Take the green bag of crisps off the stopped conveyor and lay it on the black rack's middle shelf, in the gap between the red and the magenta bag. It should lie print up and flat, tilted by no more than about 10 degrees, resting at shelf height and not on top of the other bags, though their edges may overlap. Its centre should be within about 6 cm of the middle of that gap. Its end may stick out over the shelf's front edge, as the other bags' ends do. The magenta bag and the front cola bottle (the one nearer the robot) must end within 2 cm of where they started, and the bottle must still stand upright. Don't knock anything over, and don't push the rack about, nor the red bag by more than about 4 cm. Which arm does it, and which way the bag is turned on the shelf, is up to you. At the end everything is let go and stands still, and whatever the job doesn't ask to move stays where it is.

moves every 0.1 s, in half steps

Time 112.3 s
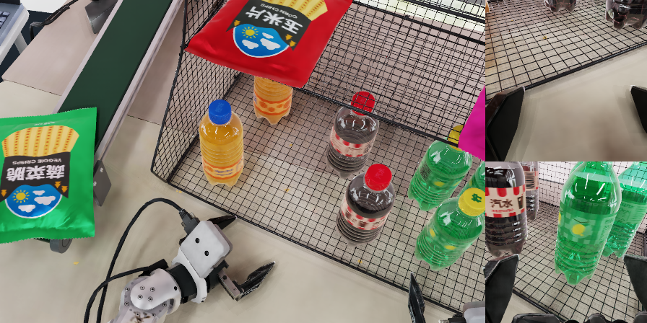C557 R563652310502517599599487501082e552650220 L504668330575529560561504421082e456648258

L487492487510494505500
L477482476521488512500
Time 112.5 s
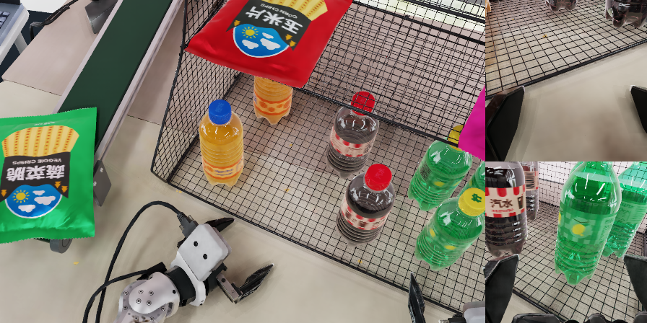C557 R563652310502517599599487501082e552650220 L503668329573529562563507423082e455648256

L460466461535478524491
L451456455544472532491
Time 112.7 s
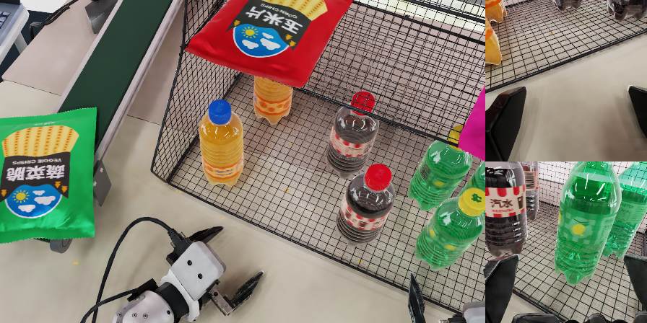C557 R563652310502517599599487501082e552650220 L498666325566528570567519429077e452649249

L439446451551468540489
L432440453553466546493
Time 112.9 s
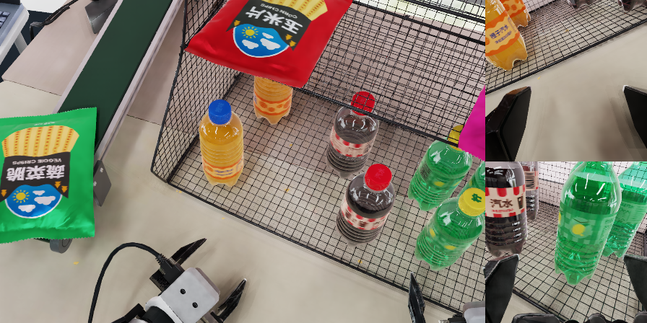C557 R563652310502517599599487501082e552650220 L492663320555525580571537440070e450647240

L427438457551464553490
L424440460547462554493
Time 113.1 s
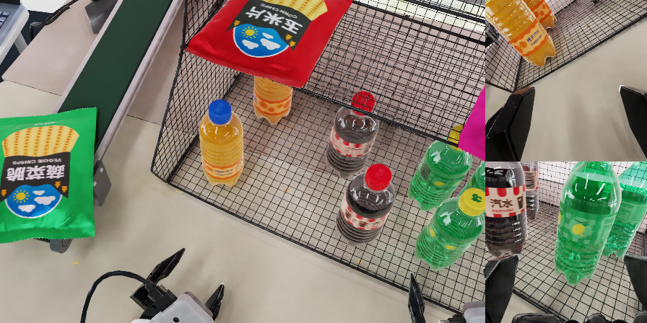C557 R563652310502517599599487501082e552650220 L485658316542521588569556454064e448645232

L416444462540458558490
L410446462535458562493
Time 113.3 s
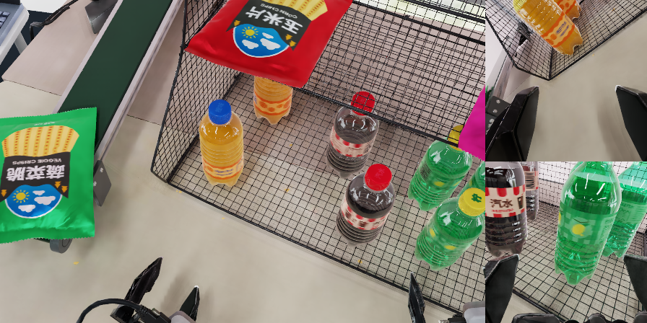C557 R563652310502517599599487501082e552650220 L478653312527517595562572470058e447643226

L403450469530456564490
L399454474526456565493
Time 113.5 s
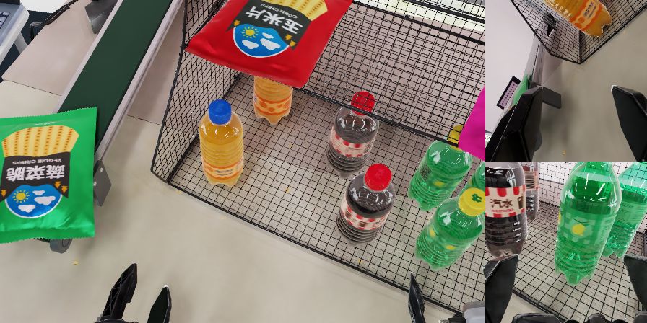C557 R563652310502517599599487501082e552650220 L470649310512512599551585484051e447641222

L396466486518454568490
L397472494512454568493
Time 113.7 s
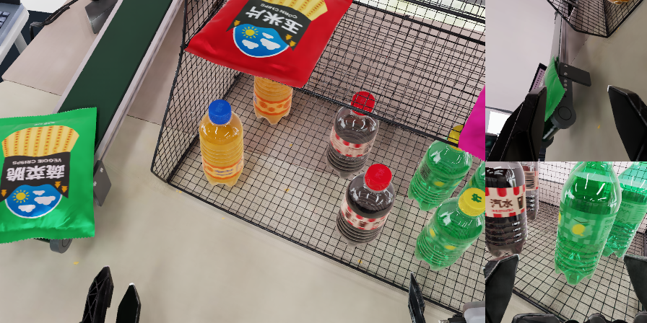C557 R563652310502517599599487501082e552650220 L461646309497508600535594494045e447640221

L401482501506456561492
L407492505502460556495
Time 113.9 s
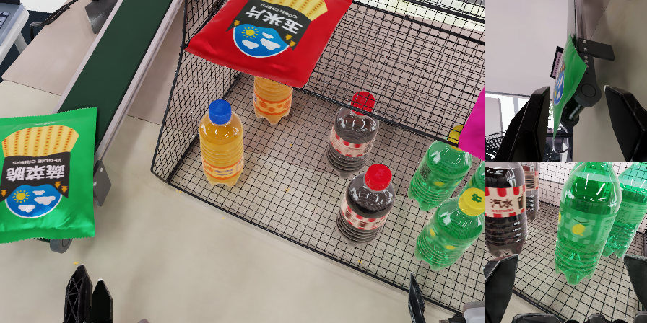C557 R563652310502517599599487501082e552650220 L454645310484504599519598499041e447641221

L422498507498468545495
L435498507497474537500
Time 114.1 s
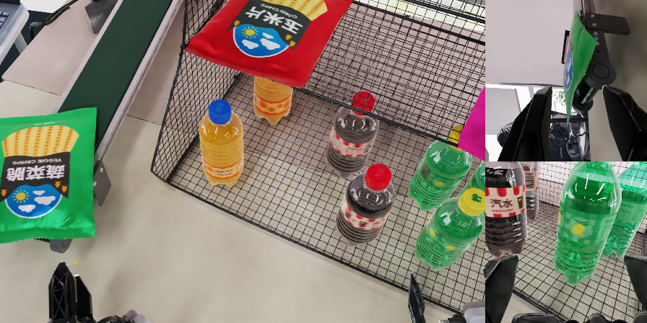C557 R563652310502517599599487501082e552650220 L448645311475502597508600500038e447642223

L460498501497484524500
L476498497499492515500
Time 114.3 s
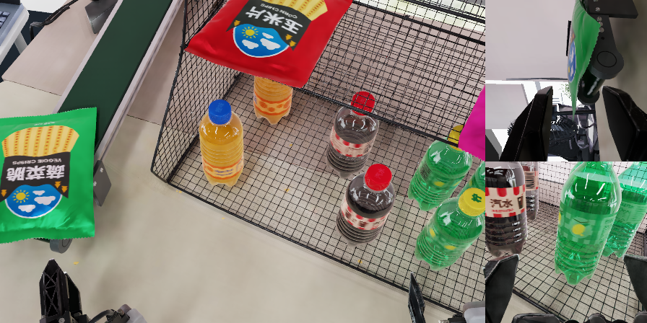C557 R563652310502517599599487501082e552650220 L446645311472502596503600499037e447642224

L488498496499496509500
L491498497500498506500
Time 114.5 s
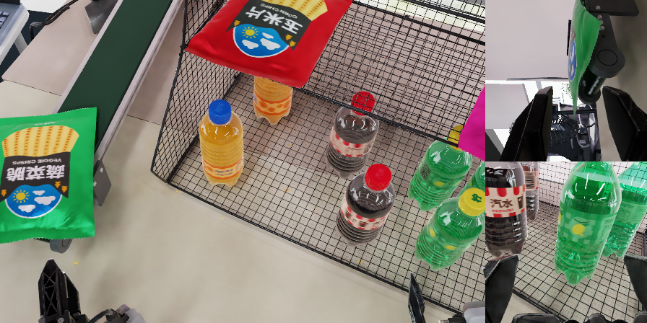C557 R563652310502517599599487501082e552650220 L445645311471501596502600499037e447642224

L492498494500498506500
L492498494500498506500
L492498496500498506500
L492498496
L492498496500498506500
L492498496
L492498496
L492498496
L492498496
L472502509499496504500
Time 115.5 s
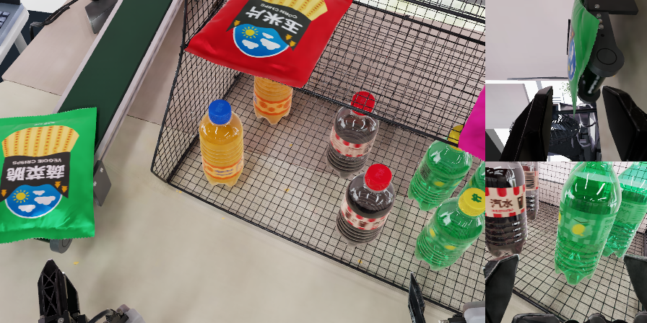C557 R563652310502517599599487501082e552650220 L445645312471501596501600499037e447642225

L453506522499496504500
L443506538
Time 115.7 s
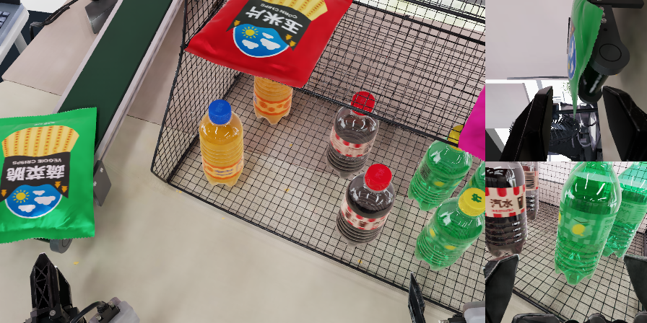C557 R563652310502517599599487501082e552650220 L441646314471501596501600499037e445642227

L441506545
L451502548
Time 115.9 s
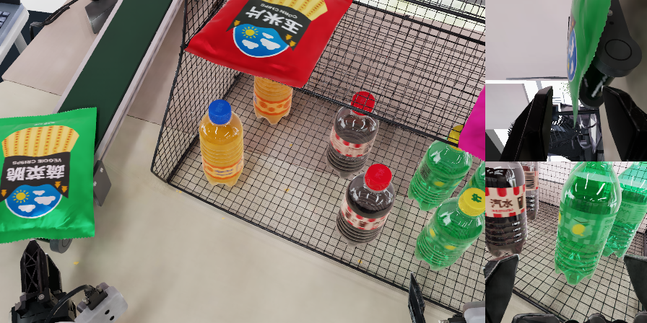C557 R563652310502517599599487501082e552650220 L438646319471501596501600499037e443642231

L460504545499496504500
L472502537499496504500
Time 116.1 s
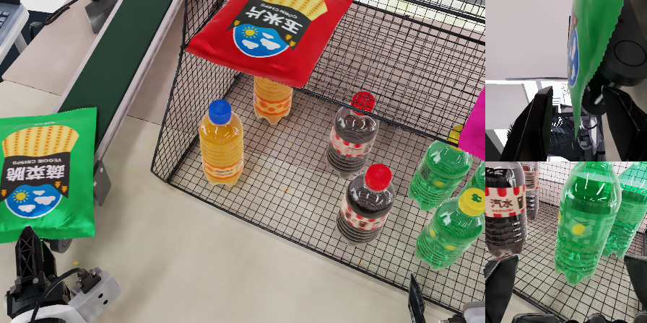C557 R563652310502517599599487501082e552650220 L435646323471501596501600500037e442642235

L478502528497496505500
L484500514497496505464
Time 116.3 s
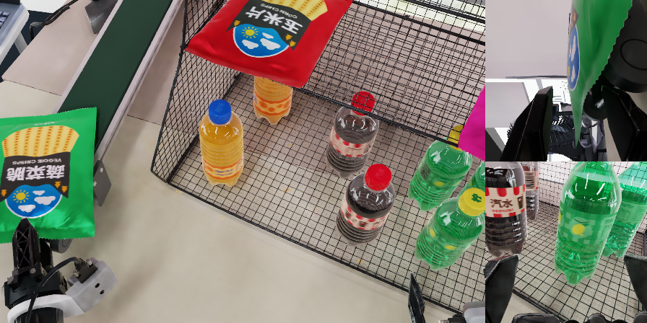C557 R563652310502517599599487501082e552650220 L434647326470501595501600499030e442643237

L491500505499498504464
L491498499499498504479
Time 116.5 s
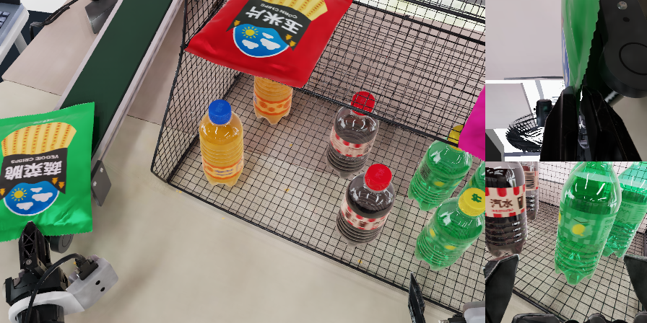C557 R563652310502517599599487501082e552650220 L434647326470502595501600499006e442643238

L491498499499498504495
L493496498
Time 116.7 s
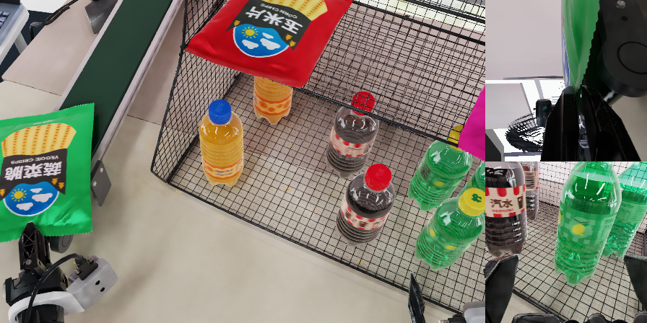C557 R563652310502517599599487501082e552650220 L434647326470502595501600498006e442643238

L493496498
L492470496
L492446494
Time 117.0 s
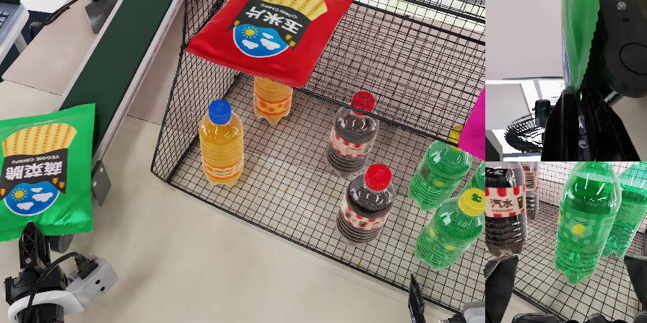C557 R563652310502517599599487501082e552650220 L435646326470504595502600497005e441642238

L489410491
L484386489506496506496
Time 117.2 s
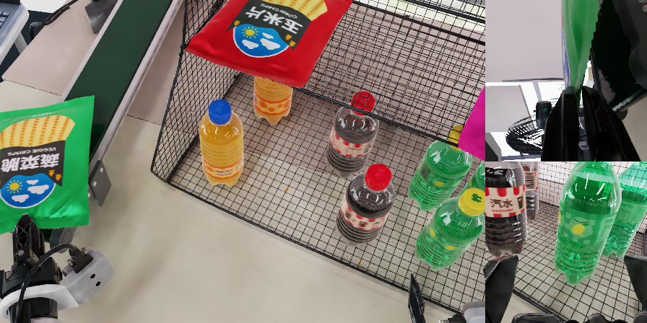C557 R563652310502517599599487501082e552650220 L434639326471504596502600496005e439640238

L486414490506496506496
L487454492506496504496
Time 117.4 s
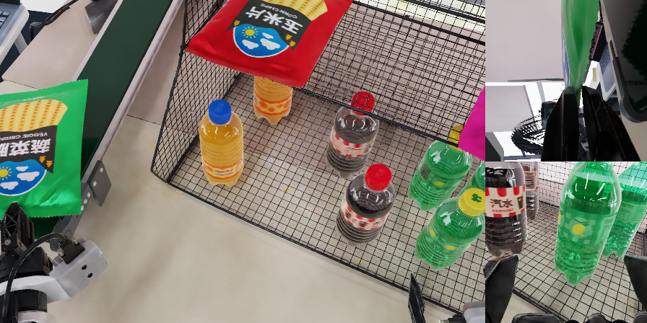C557 R563652310502517599599487501082e552650220 L434633326471503596502600497005e437639239

L485482494502494506496
L486484496503496508496
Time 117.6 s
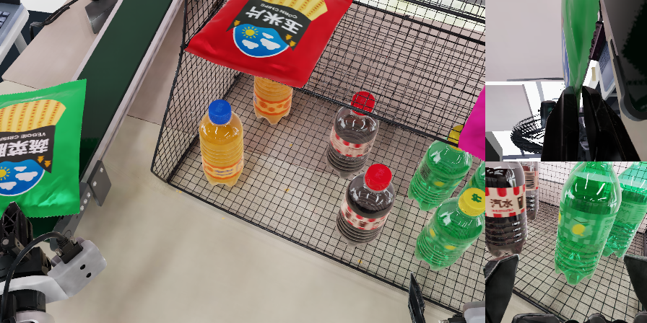C557 R563652310502517599599487501082e552650220 L434633325471504596503600497005e437639239

L487486498504496507496
L489484497504496507496
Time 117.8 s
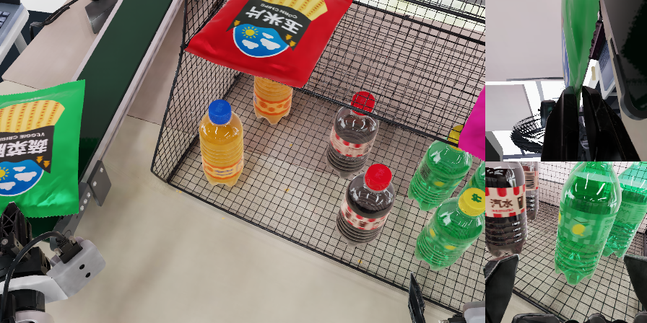C557 R563652310502517599599487501082e552650220 L434632325471504596502600497005e437639239

L489486497504496507496
L489486497504496507496
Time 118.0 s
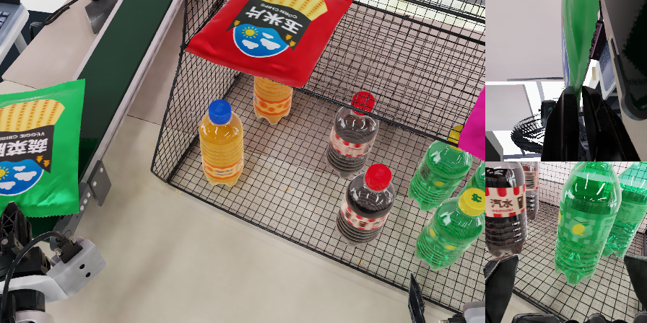C557 R563652310502517599599487501082e552650220 L434632325471503596502600497005e437639239

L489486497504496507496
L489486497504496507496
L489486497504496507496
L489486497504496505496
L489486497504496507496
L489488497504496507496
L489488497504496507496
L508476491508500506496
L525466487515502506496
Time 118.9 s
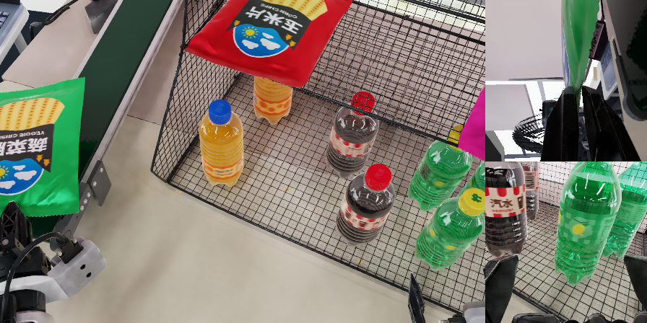C557 R563652310502517599599487501082e552650220 L435631325471502596502600499006e437639239

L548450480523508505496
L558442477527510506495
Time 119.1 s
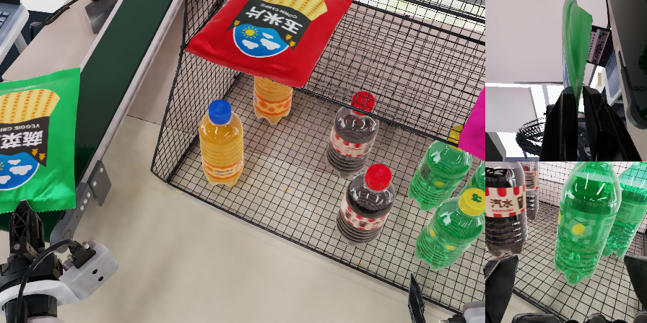C557 R563652310502517599599487501082e552650220 L440628324475496597502600504006e438640238

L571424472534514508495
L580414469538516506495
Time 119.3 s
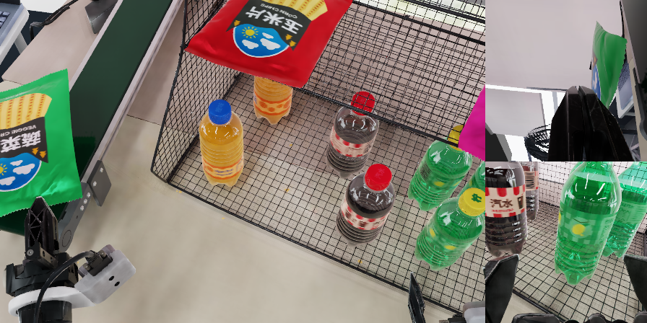C557 R563652310502517599599487501082e552650220 L447621322480486597502599514000e440641239

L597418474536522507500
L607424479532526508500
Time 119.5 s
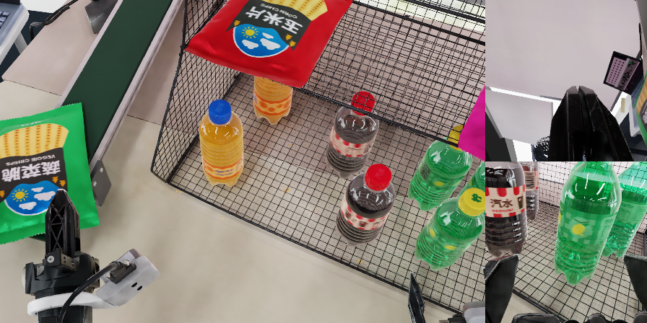C557 R563652310502517599599487501082e552650220 L456614320487475596503597525000e442643241

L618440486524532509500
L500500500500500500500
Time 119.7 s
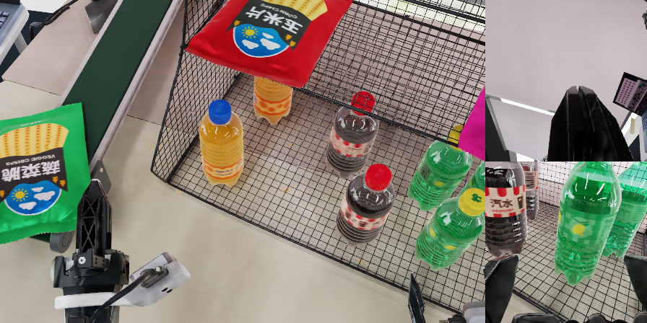C557 R563652310502517599599487501082e552650220 L465609319496469595504595531000e444645244

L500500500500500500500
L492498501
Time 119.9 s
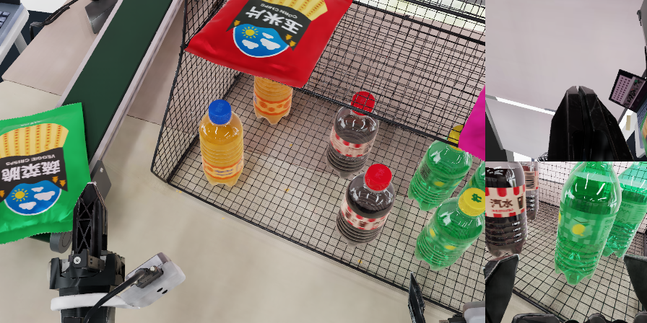C557 R563652310502517599599487501082e552650220 L463610320494471596505595529000e444644243

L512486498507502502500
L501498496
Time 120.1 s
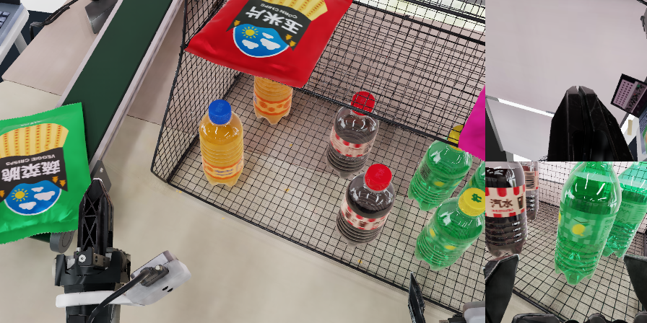C557 R563652310502517599599487501082e552650220 L465610320496470595506595530000e444645244

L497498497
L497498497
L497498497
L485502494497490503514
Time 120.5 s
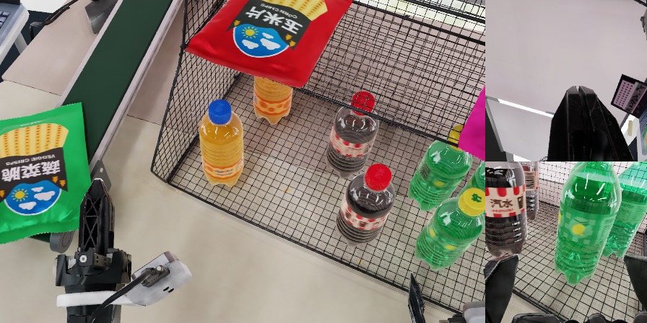C557 R563652310502517599599487501082e552650220 L465610320496470595505595530002e444645244

L478506490491484505507
L463518485485474505510
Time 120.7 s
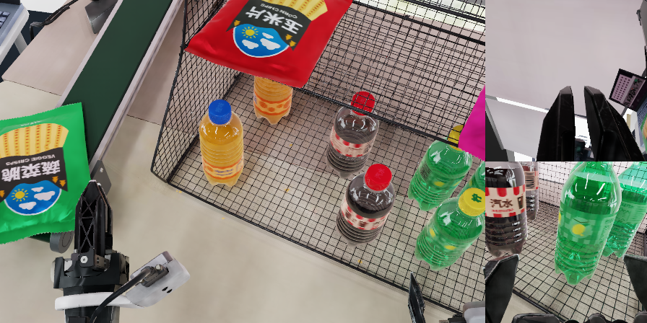C557 R563652310502517599599487501082e552650220 L463611319492474596503596526009e445645244

L454526482480468504505
L447546480478464503513
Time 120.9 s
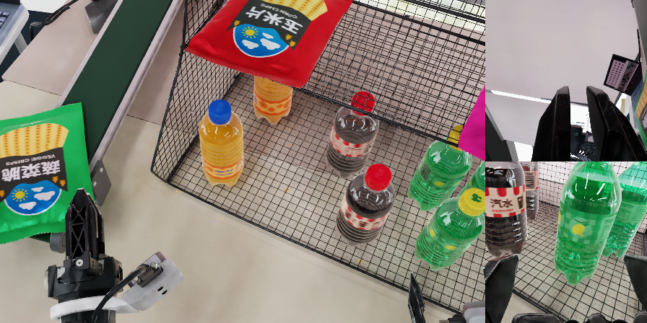C557 R563652310502517599599487501082e552650220 L459614318483480597501598520015e447646242

L446558478476464504510
L446584478476464504514
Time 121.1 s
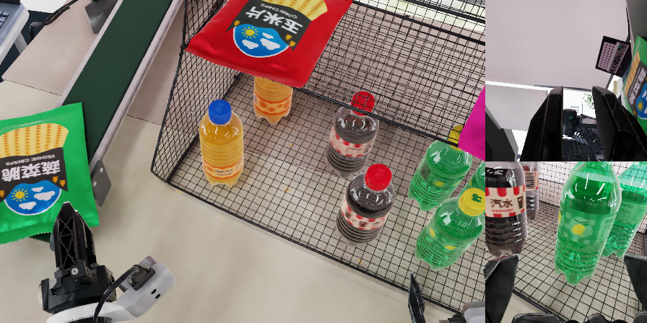C557 R563652310502517599599487501082e552650220 L455620316473488596500599512024e449647239

L449600479476466504510
L459604484482472504509
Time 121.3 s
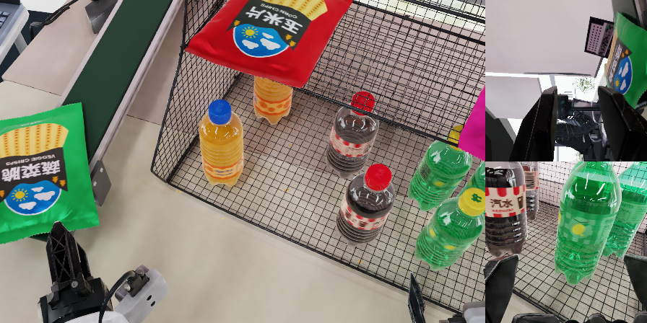C557 R563652310502517599599487501082e552650220 L451629315464495593499600505031e451648236

L468600487487480504505
L480586492490488501500
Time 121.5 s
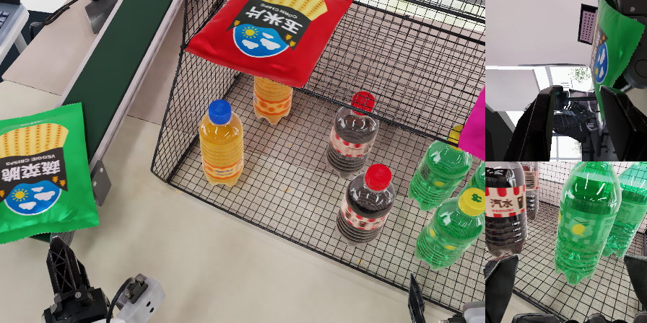C557 R563652310502517599599487501082e552650220 L449637314459498591498600502034e453648233

L485568492494492502500
L492538494496494501500
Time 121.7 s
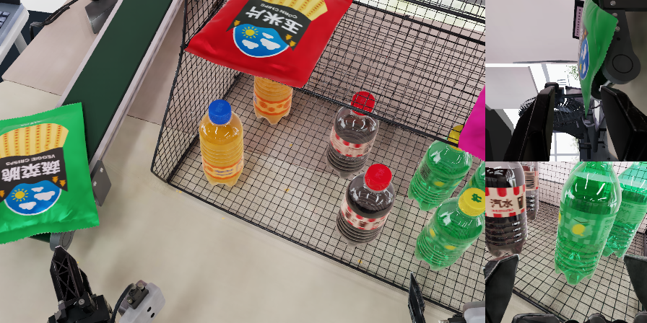C557 R563652310502517599599487501082e552650220 L448642314458499591499600500035e453648232

L494518494
L496504495
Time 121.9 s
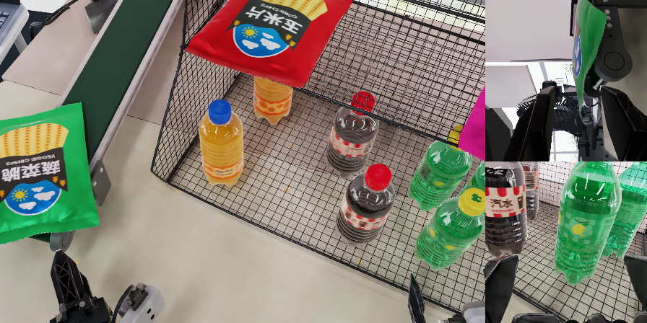C557 R563652310502517599599487501082e552650220 L447644314457500590499600499035e454648232

L499502496
L499502496
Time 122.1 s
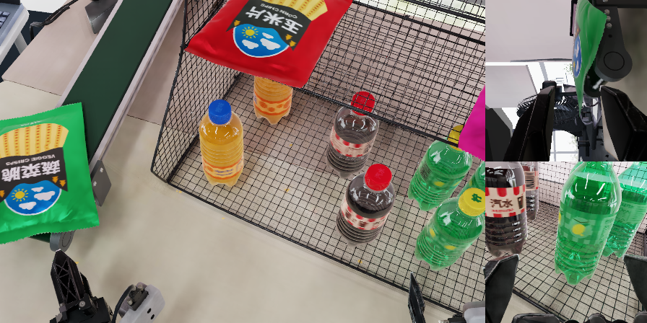C557 R563652310502517599599487501082e552650220 L447644314457500590499600499035e454648232

L499502496
L499500496
L499500496
L499500496
L498500494
L499500496
L499500496
L498500494
L476508504
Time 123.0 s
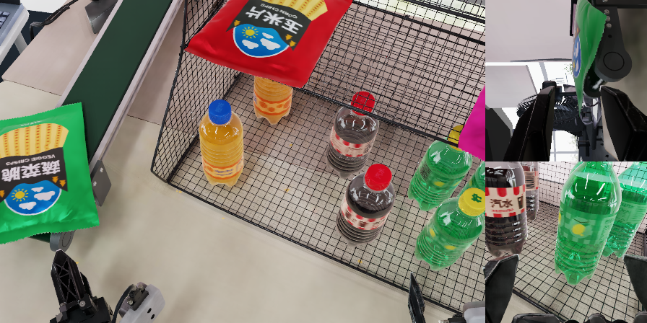C557 R563652310502517599599487501082e552650220 L447644314457500590499600499035e453648232

L454514513
L437514527
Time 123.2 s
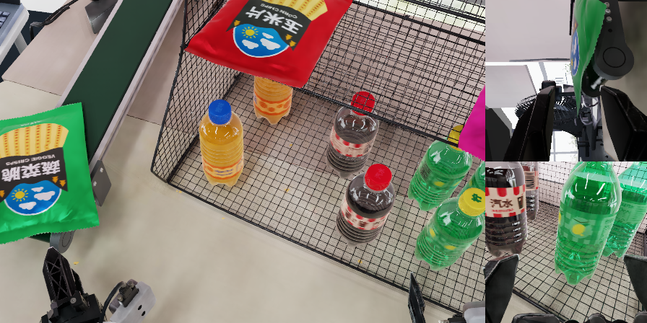C557 R563652310502517599599487501082e552650220 L443645316457500590499600499035e451647233

L435510534
L446504541
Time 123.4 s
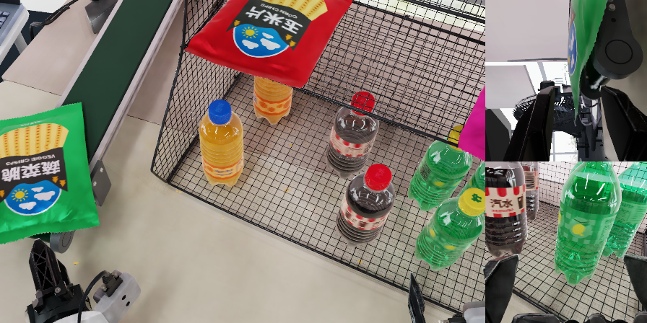C557 R563652310502517599599487501082e552650220 L438646319457501590499600499035e449647235

L459502543
L471500535
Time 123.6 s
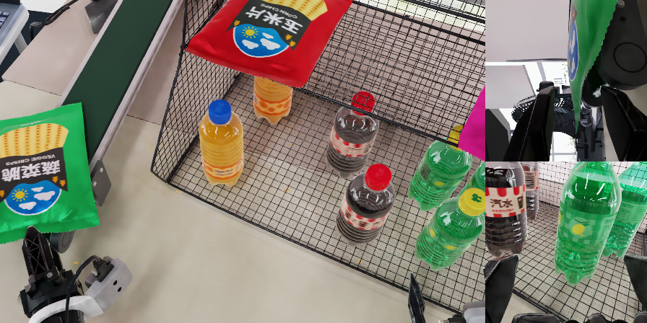C557 R563652310502517599599487501082e552650220 L436646323456500590500600499035e448647239

L477500527
L491502518497500505466
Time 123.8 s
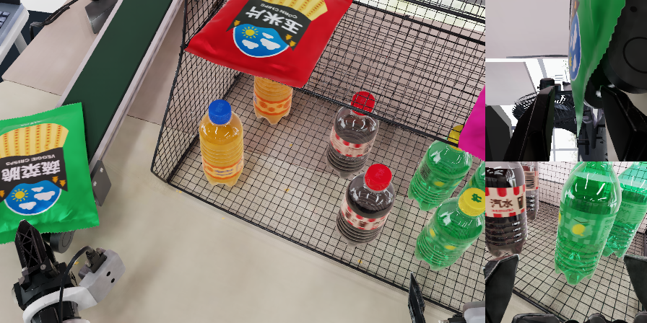C557 R563652310502517599599487501082e552650220 L434647325455501589499600499028e447647241

L499502509499502503466
L499496504499502504480
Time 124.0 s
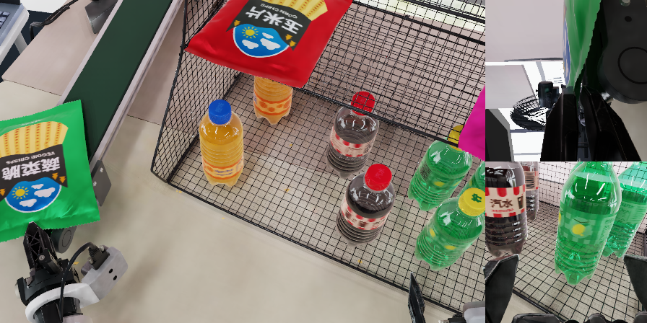C557 R563652310502517599599487501082e552650220 L434647326456502590500600498005e447647241

L494496500
L493494498
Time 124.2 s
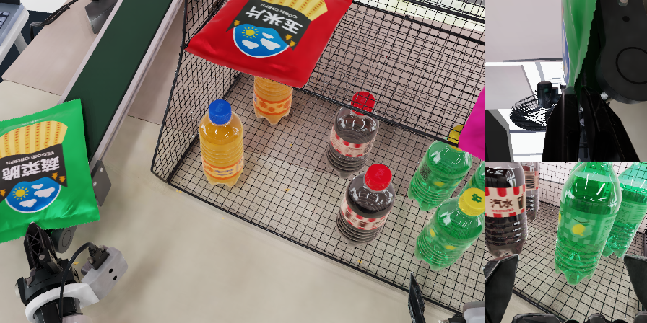C557 R563652310502517599599487501082e552650220 L434647326456502590500600498005e447647241

L495492497
L495492497
L494468496
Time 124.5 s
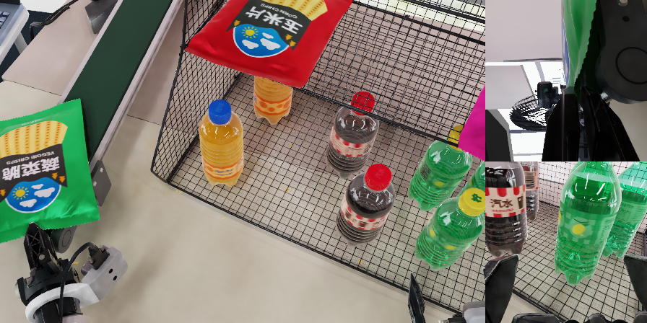C557 R563652310502517599599487501082e552650220 L434647326456503590500600497005e447646242

L494444494
L493408492504498505497
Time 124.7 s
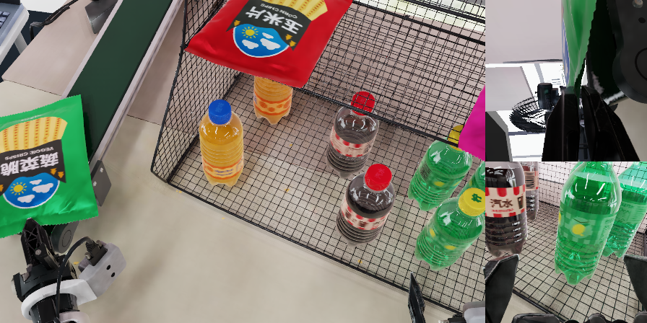C557 R563652310502517599599487501082e552650220 L435643326457504590500600496005e445645242

L492388490504498505497
L490416489506496506497
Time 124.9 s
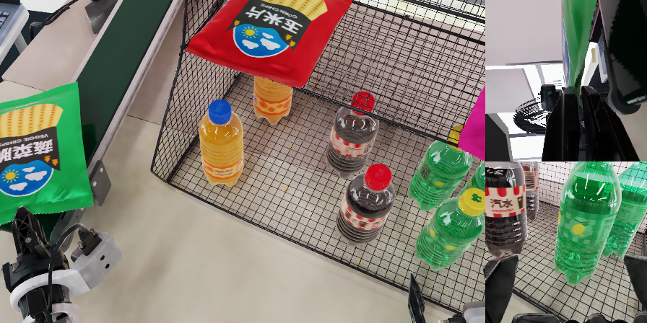C557 R563652310502517599599487501082e552650220 L435635326458503591500600496005e442643244

L489452491506496506497
L489482493504494505497
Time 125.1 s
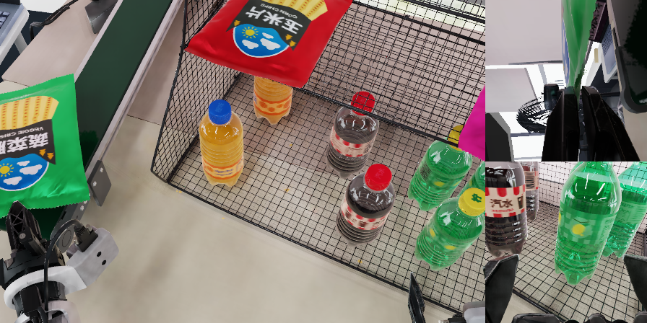C557 R563652310502517599599487501082e552650220 L435633326458503591500600496005e441643244

L488484496504496505497
L490484495506496504497
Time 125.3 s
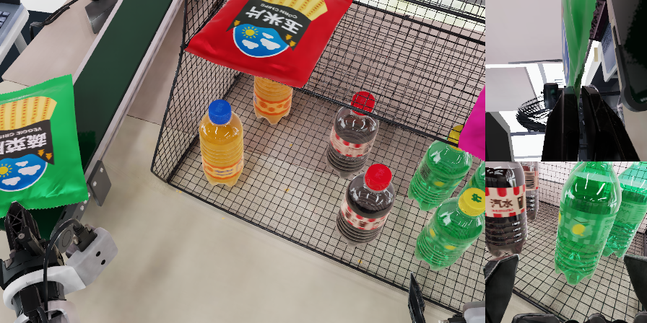C557 R563652310502517599599487501082e552650220 L435632326457503590500600496005e441643244

L491484497506496504496
L491486497504496505496
L491486497504496505496
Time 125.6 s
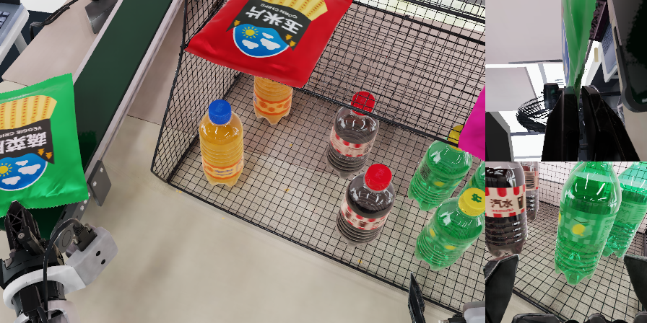C557 R563652310502517599599487501082e552650220 L435632326457503590500600497005e441643245

L490488495504496505496
L490486495504496507496
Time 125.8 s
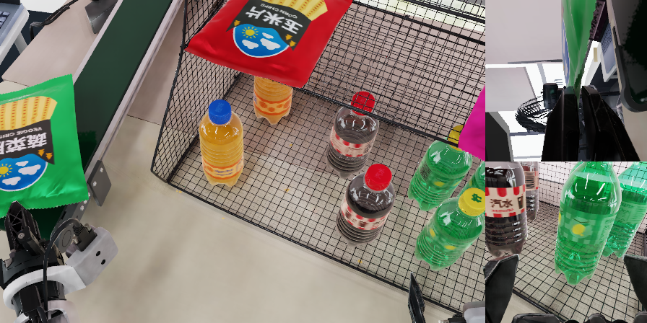C557 R563652310502517599599487501082e552650220 L435632326457503590500600496005e441643244

L491486497504496507496
L491486497504496507496
L490486495504496507496
L491486497504496507496
L491486497504496505496
L501480491508500506496
L511476488511502507496
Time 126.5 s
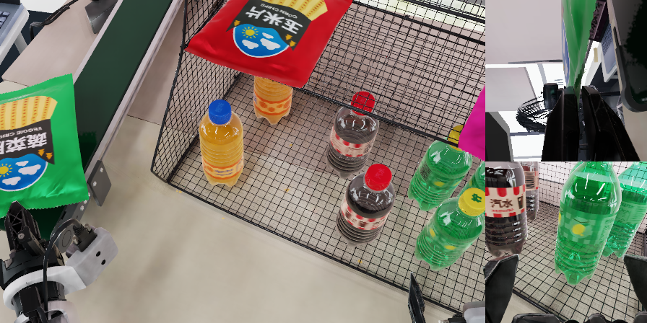C557 R563652310502517599599487501082e552650220 L435632325458503591500600497005e442643244

L529464484516506510496
L540458480518508509496
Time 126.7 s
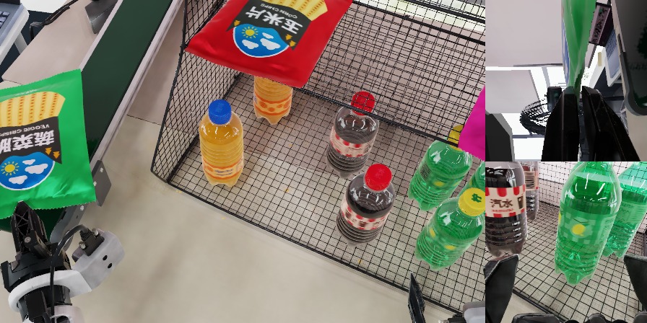C557 R563652310502517599599487501082e552650220 L439630324461499592499600501005e442643244

L551446475522512510496
L558438472526514508496
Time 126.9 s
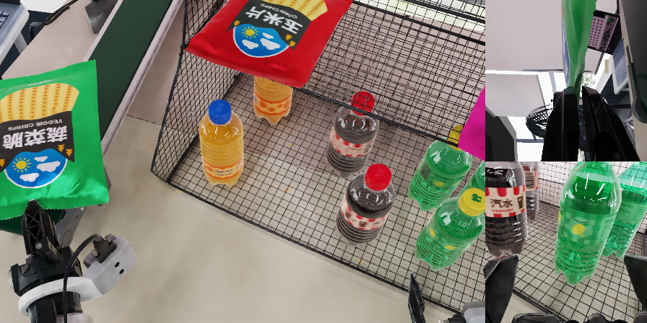C557 R563652310502517599599487501082e552650220 L444626323465493593498600507005e443644243

L570428470530520507496
L580422469533524504496
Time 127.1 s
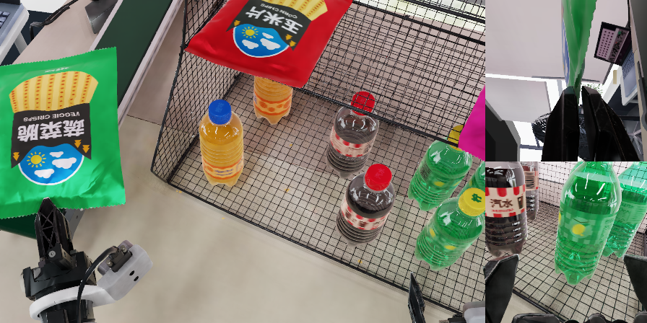C557 R563652310502517599599487501082e552650220 L450620320471486595499599515005e444645243

L594422473531530505496
L604426476530534507496
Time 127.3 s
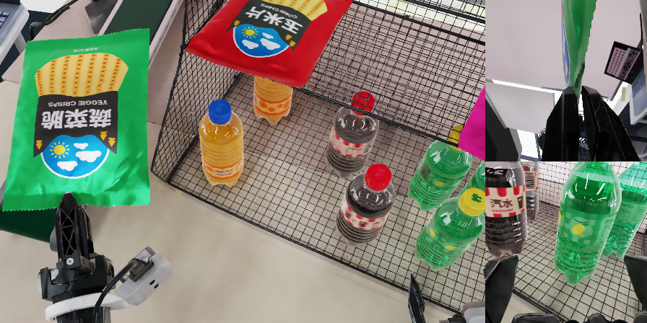C557 R563652310502517599599487501082e552650220 L459614319481477595501597524005e446646244

L615440483522536510496
L621450490516538511496
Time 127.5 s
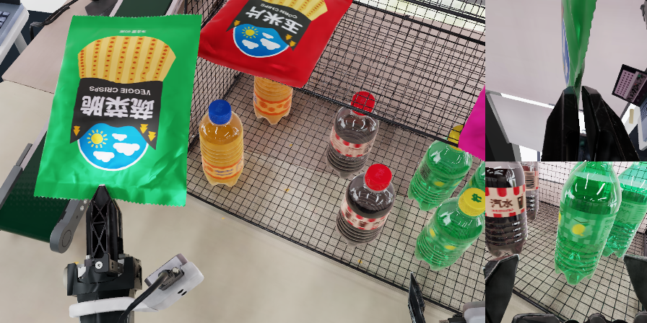C557 R563652310502517599599487501082e552650220 L469608318493471595502595530005e449647247

L625460495509540510496
L627466496505542509496
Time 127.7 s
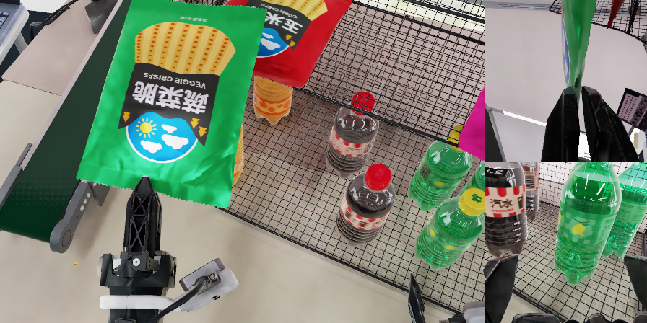C557 R563652310502517599599487501082e552650220 L481605318506468595505595532005e452648252

L629476502500540506496
L628482506496538508496
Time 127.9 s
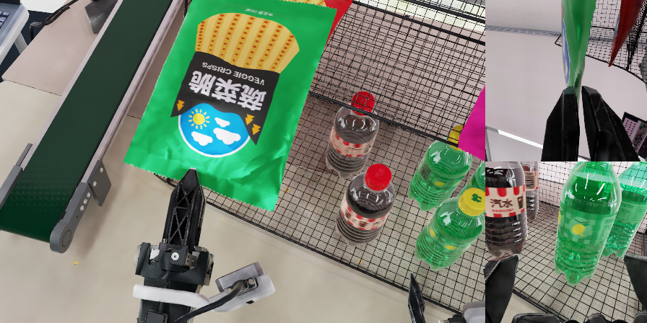C557 R563652310502517599599487501082e552650220 L492601318519467593509595532005e458649258

L628494517490532509496
L626498526489526510496
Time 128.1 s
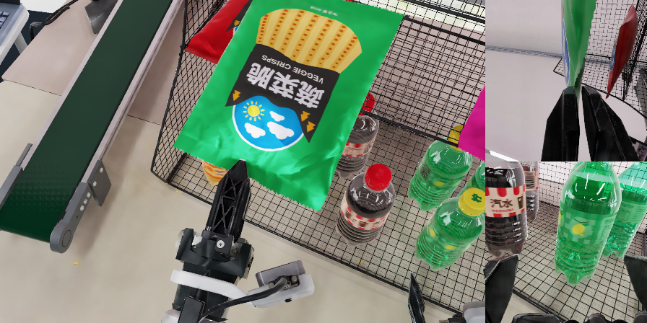C557 R563652310502517599599487501082e552650220 L503600319529470591510595529005e464648264

L626510538483518512496
L623518546477512514496
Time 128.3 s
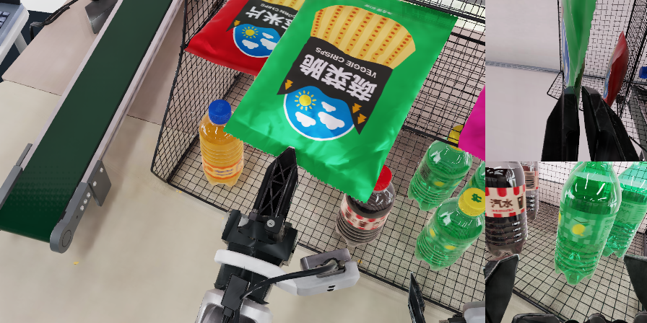C557 R563652310502517599599487501082e552650220 L515599322535475590509597523005e473646269

L614528553473502515496
L607534555471496516496
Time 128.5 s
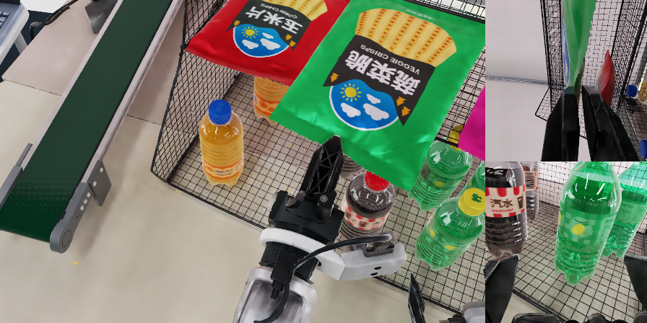C557 R563652310502517599599487501082e552650220 L526601327538484591506599515005e481643272

L584544557476488516496e565456531
L561548556482484516496e547458529
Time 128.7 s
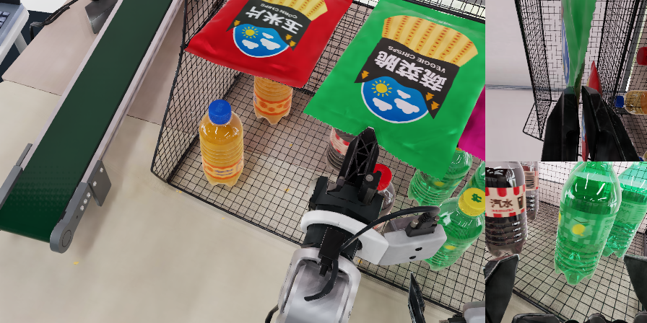C557 R563652310502517599599487501082e552650220 L533605331536492593501600508005e487639274

L536554545487486511496
L524554534489492506496
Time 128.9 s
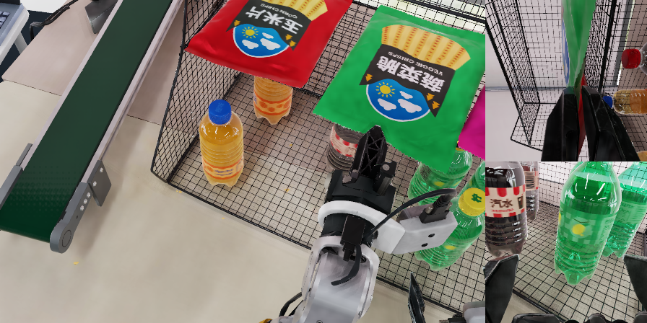C557 R563652310502517599599487501082e552650220 L536611335533499595497600503005e489637275

L511540520496496501496
L504530511498498501496
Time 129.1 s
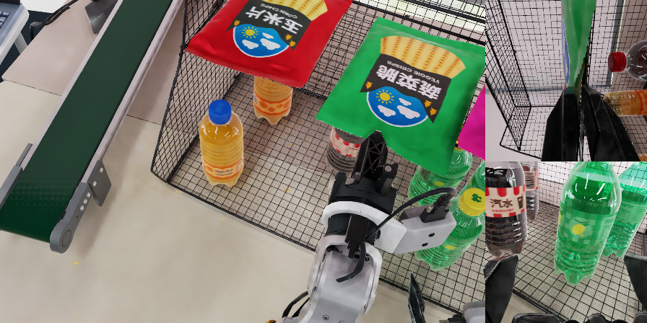C557 R563652310502517599599487501082e552650220 L538615337532500595496600501005e490637275

L497510505e494498506
L499504503e495494510
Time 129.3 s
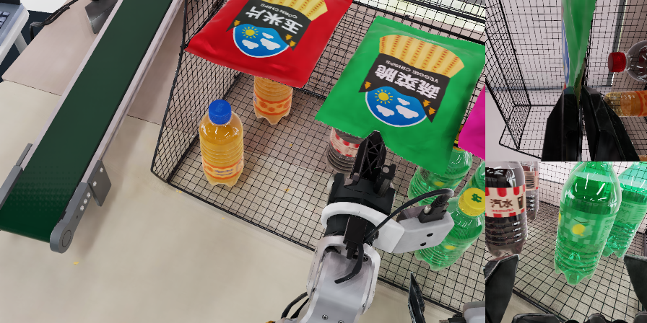C557 R563652310502517599599487501082e552650220 L537615337532499595497600502005e489638275

L500504500
L500504500
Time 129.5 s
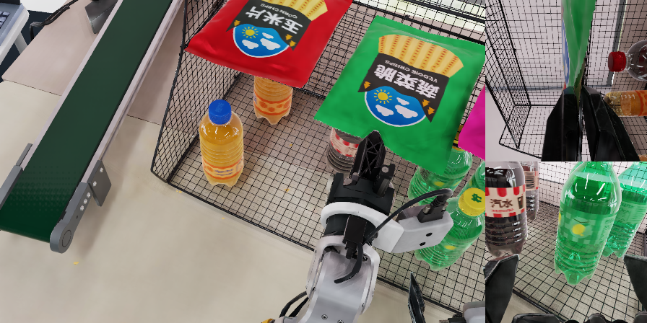C557 R563652310502517599599487501082e552650220 L537615337532499595497600502005e489637276

hold
hold
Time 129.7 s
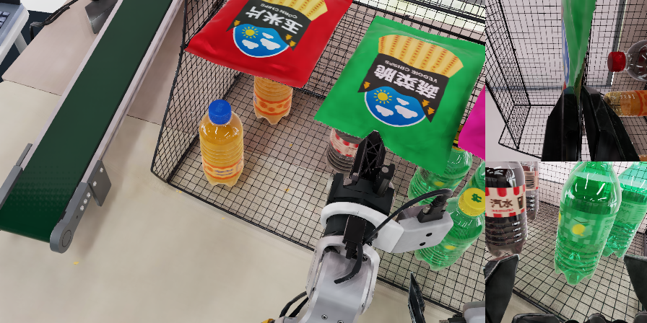C557 R563652310502517599599487501082e552650220 L537615337532499595497600502005e489637276

L500502500500498500531
L500502500500498500531
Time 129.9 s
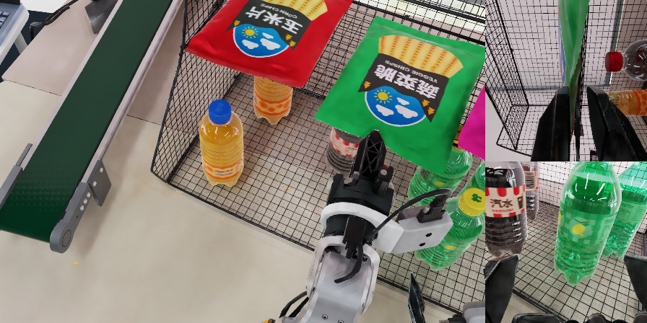C557 R563652310502517599599487501082e552650220 L537616337531501595496600500022e489637276

L500498500502498499521
L501494497
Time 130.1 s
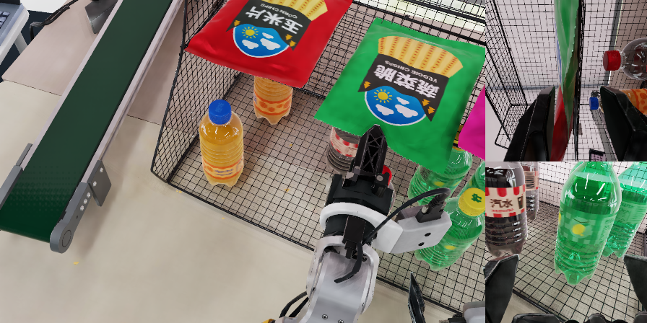C557 R563652310502517599599487501082e552650220 L537616338531501595496600500034e489637276

L501494497
L501492497
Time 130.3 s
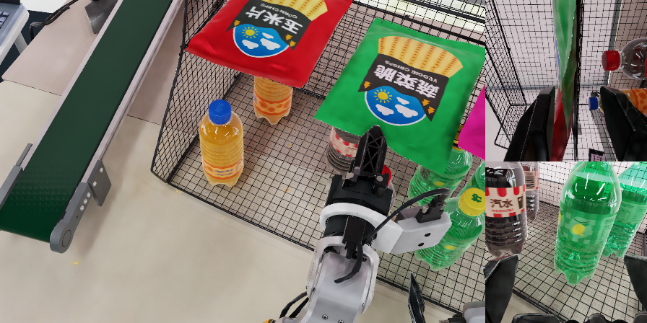C557 R563652310502517599599487501082e552650220 L537617338531501595496600500034e489637275

L501492497
L491492480
L481492462504504499500
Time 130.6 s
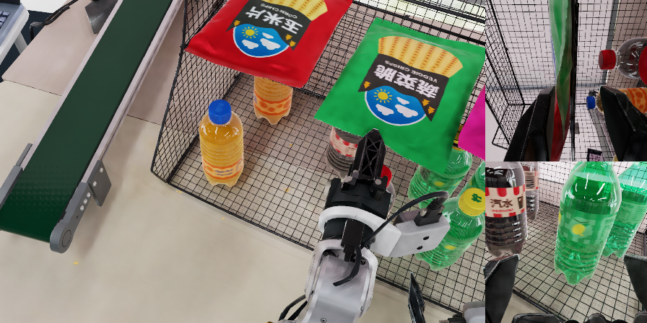C557 R563652310502517599599487501082e552650220 L536618336531503595496600498034e487638275

L463486445506510498519
L451480436506516498519
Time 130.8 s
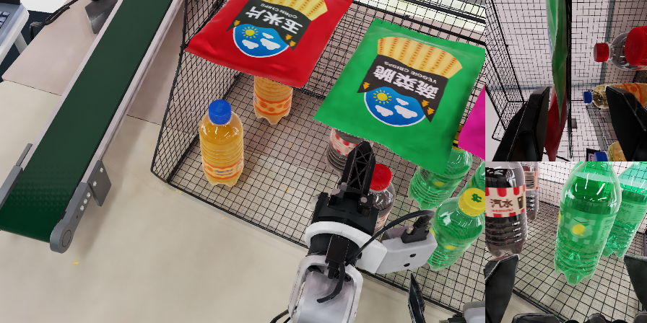C557 R563652310502517599599487501082e552650220 L532618332534503594496600498047e483641274

L442472439506524498539e406512508
L436466445507530496531e390500511
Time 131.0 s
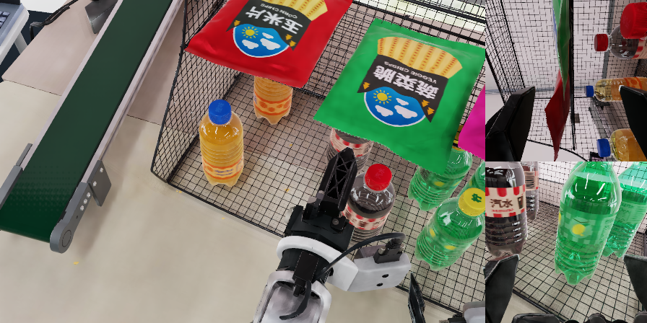C557 R563652310502517599599487501082e552650220 L526617327540502592495600500072e474642274

L461476464503524495517
L489486478500514494500
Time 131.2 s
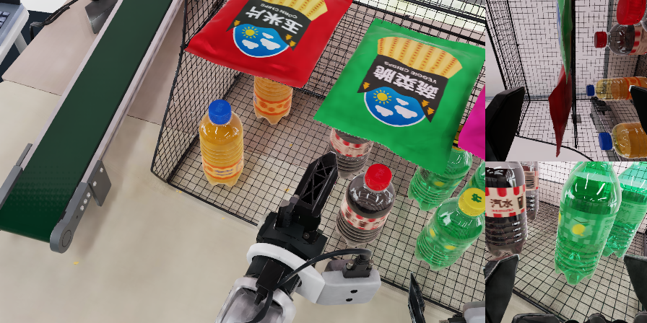C557 R563652310502517599599487501082e552650220 L523616324547502588495600500081e467642275

L501486496503502495500
L495490504
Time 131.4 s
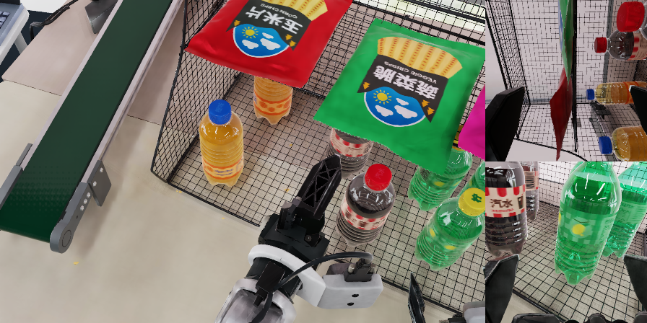C557 R563652310502517599599487501082e552650220 L523616323548502588496600500081e467642275

L493490504
L493490504
L495490504
L493490504
L493490504
L493490504
L493490504
L493490504
L493490504
L495490504
L495490504
L493492504
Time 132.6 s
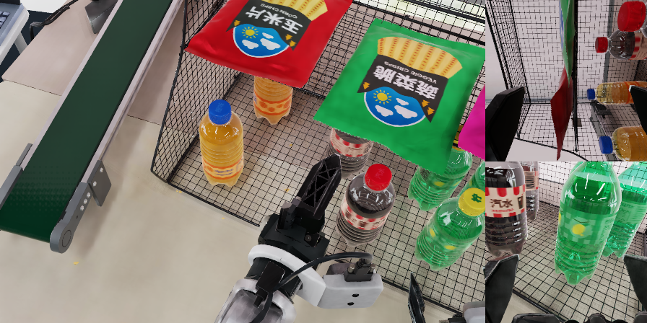C557 R563652310502517599599487501082e552650220 L523615323548502588496600500081e467642275

L495492504
L495492504
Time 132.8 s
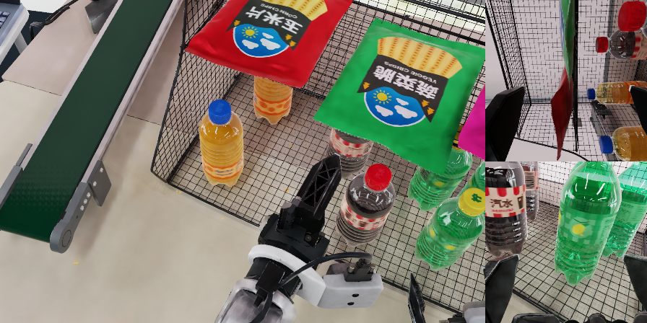C557 R563652310502517599599487501082e552650220 L523615323548502588496600500081e467642275

L495494504
L495492504
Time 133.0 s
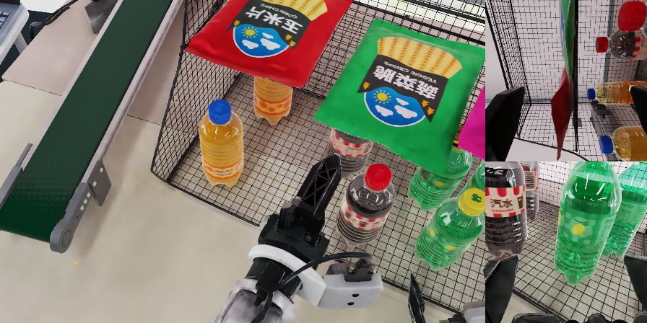C557 R563652310502517599599487501082e552650220 L523615323548502588496600500081e467642275

L495492504
L495494504
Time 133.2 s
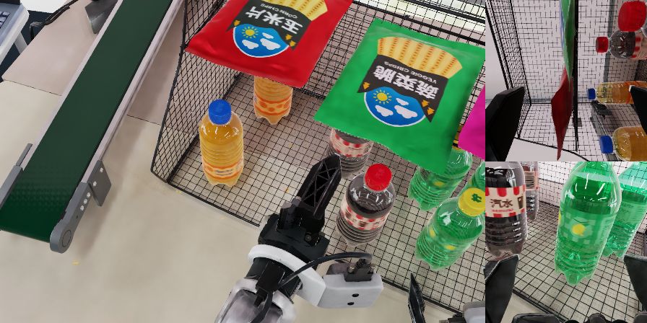C557 R563652310502517599599487501082e552650220 L523615323548502588496600500081e467642275

L495494504
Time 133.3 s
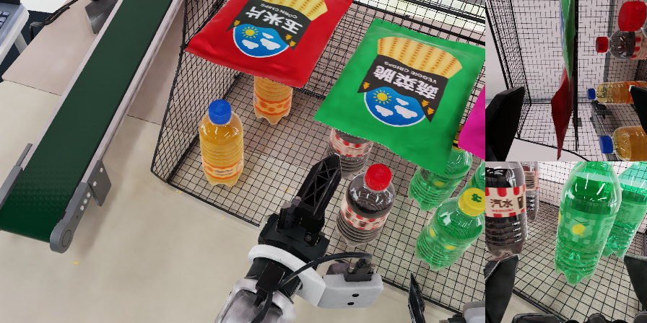C557 R563652310502517599599487501082e552650220 L523615323548502588496600500081e467642275

done
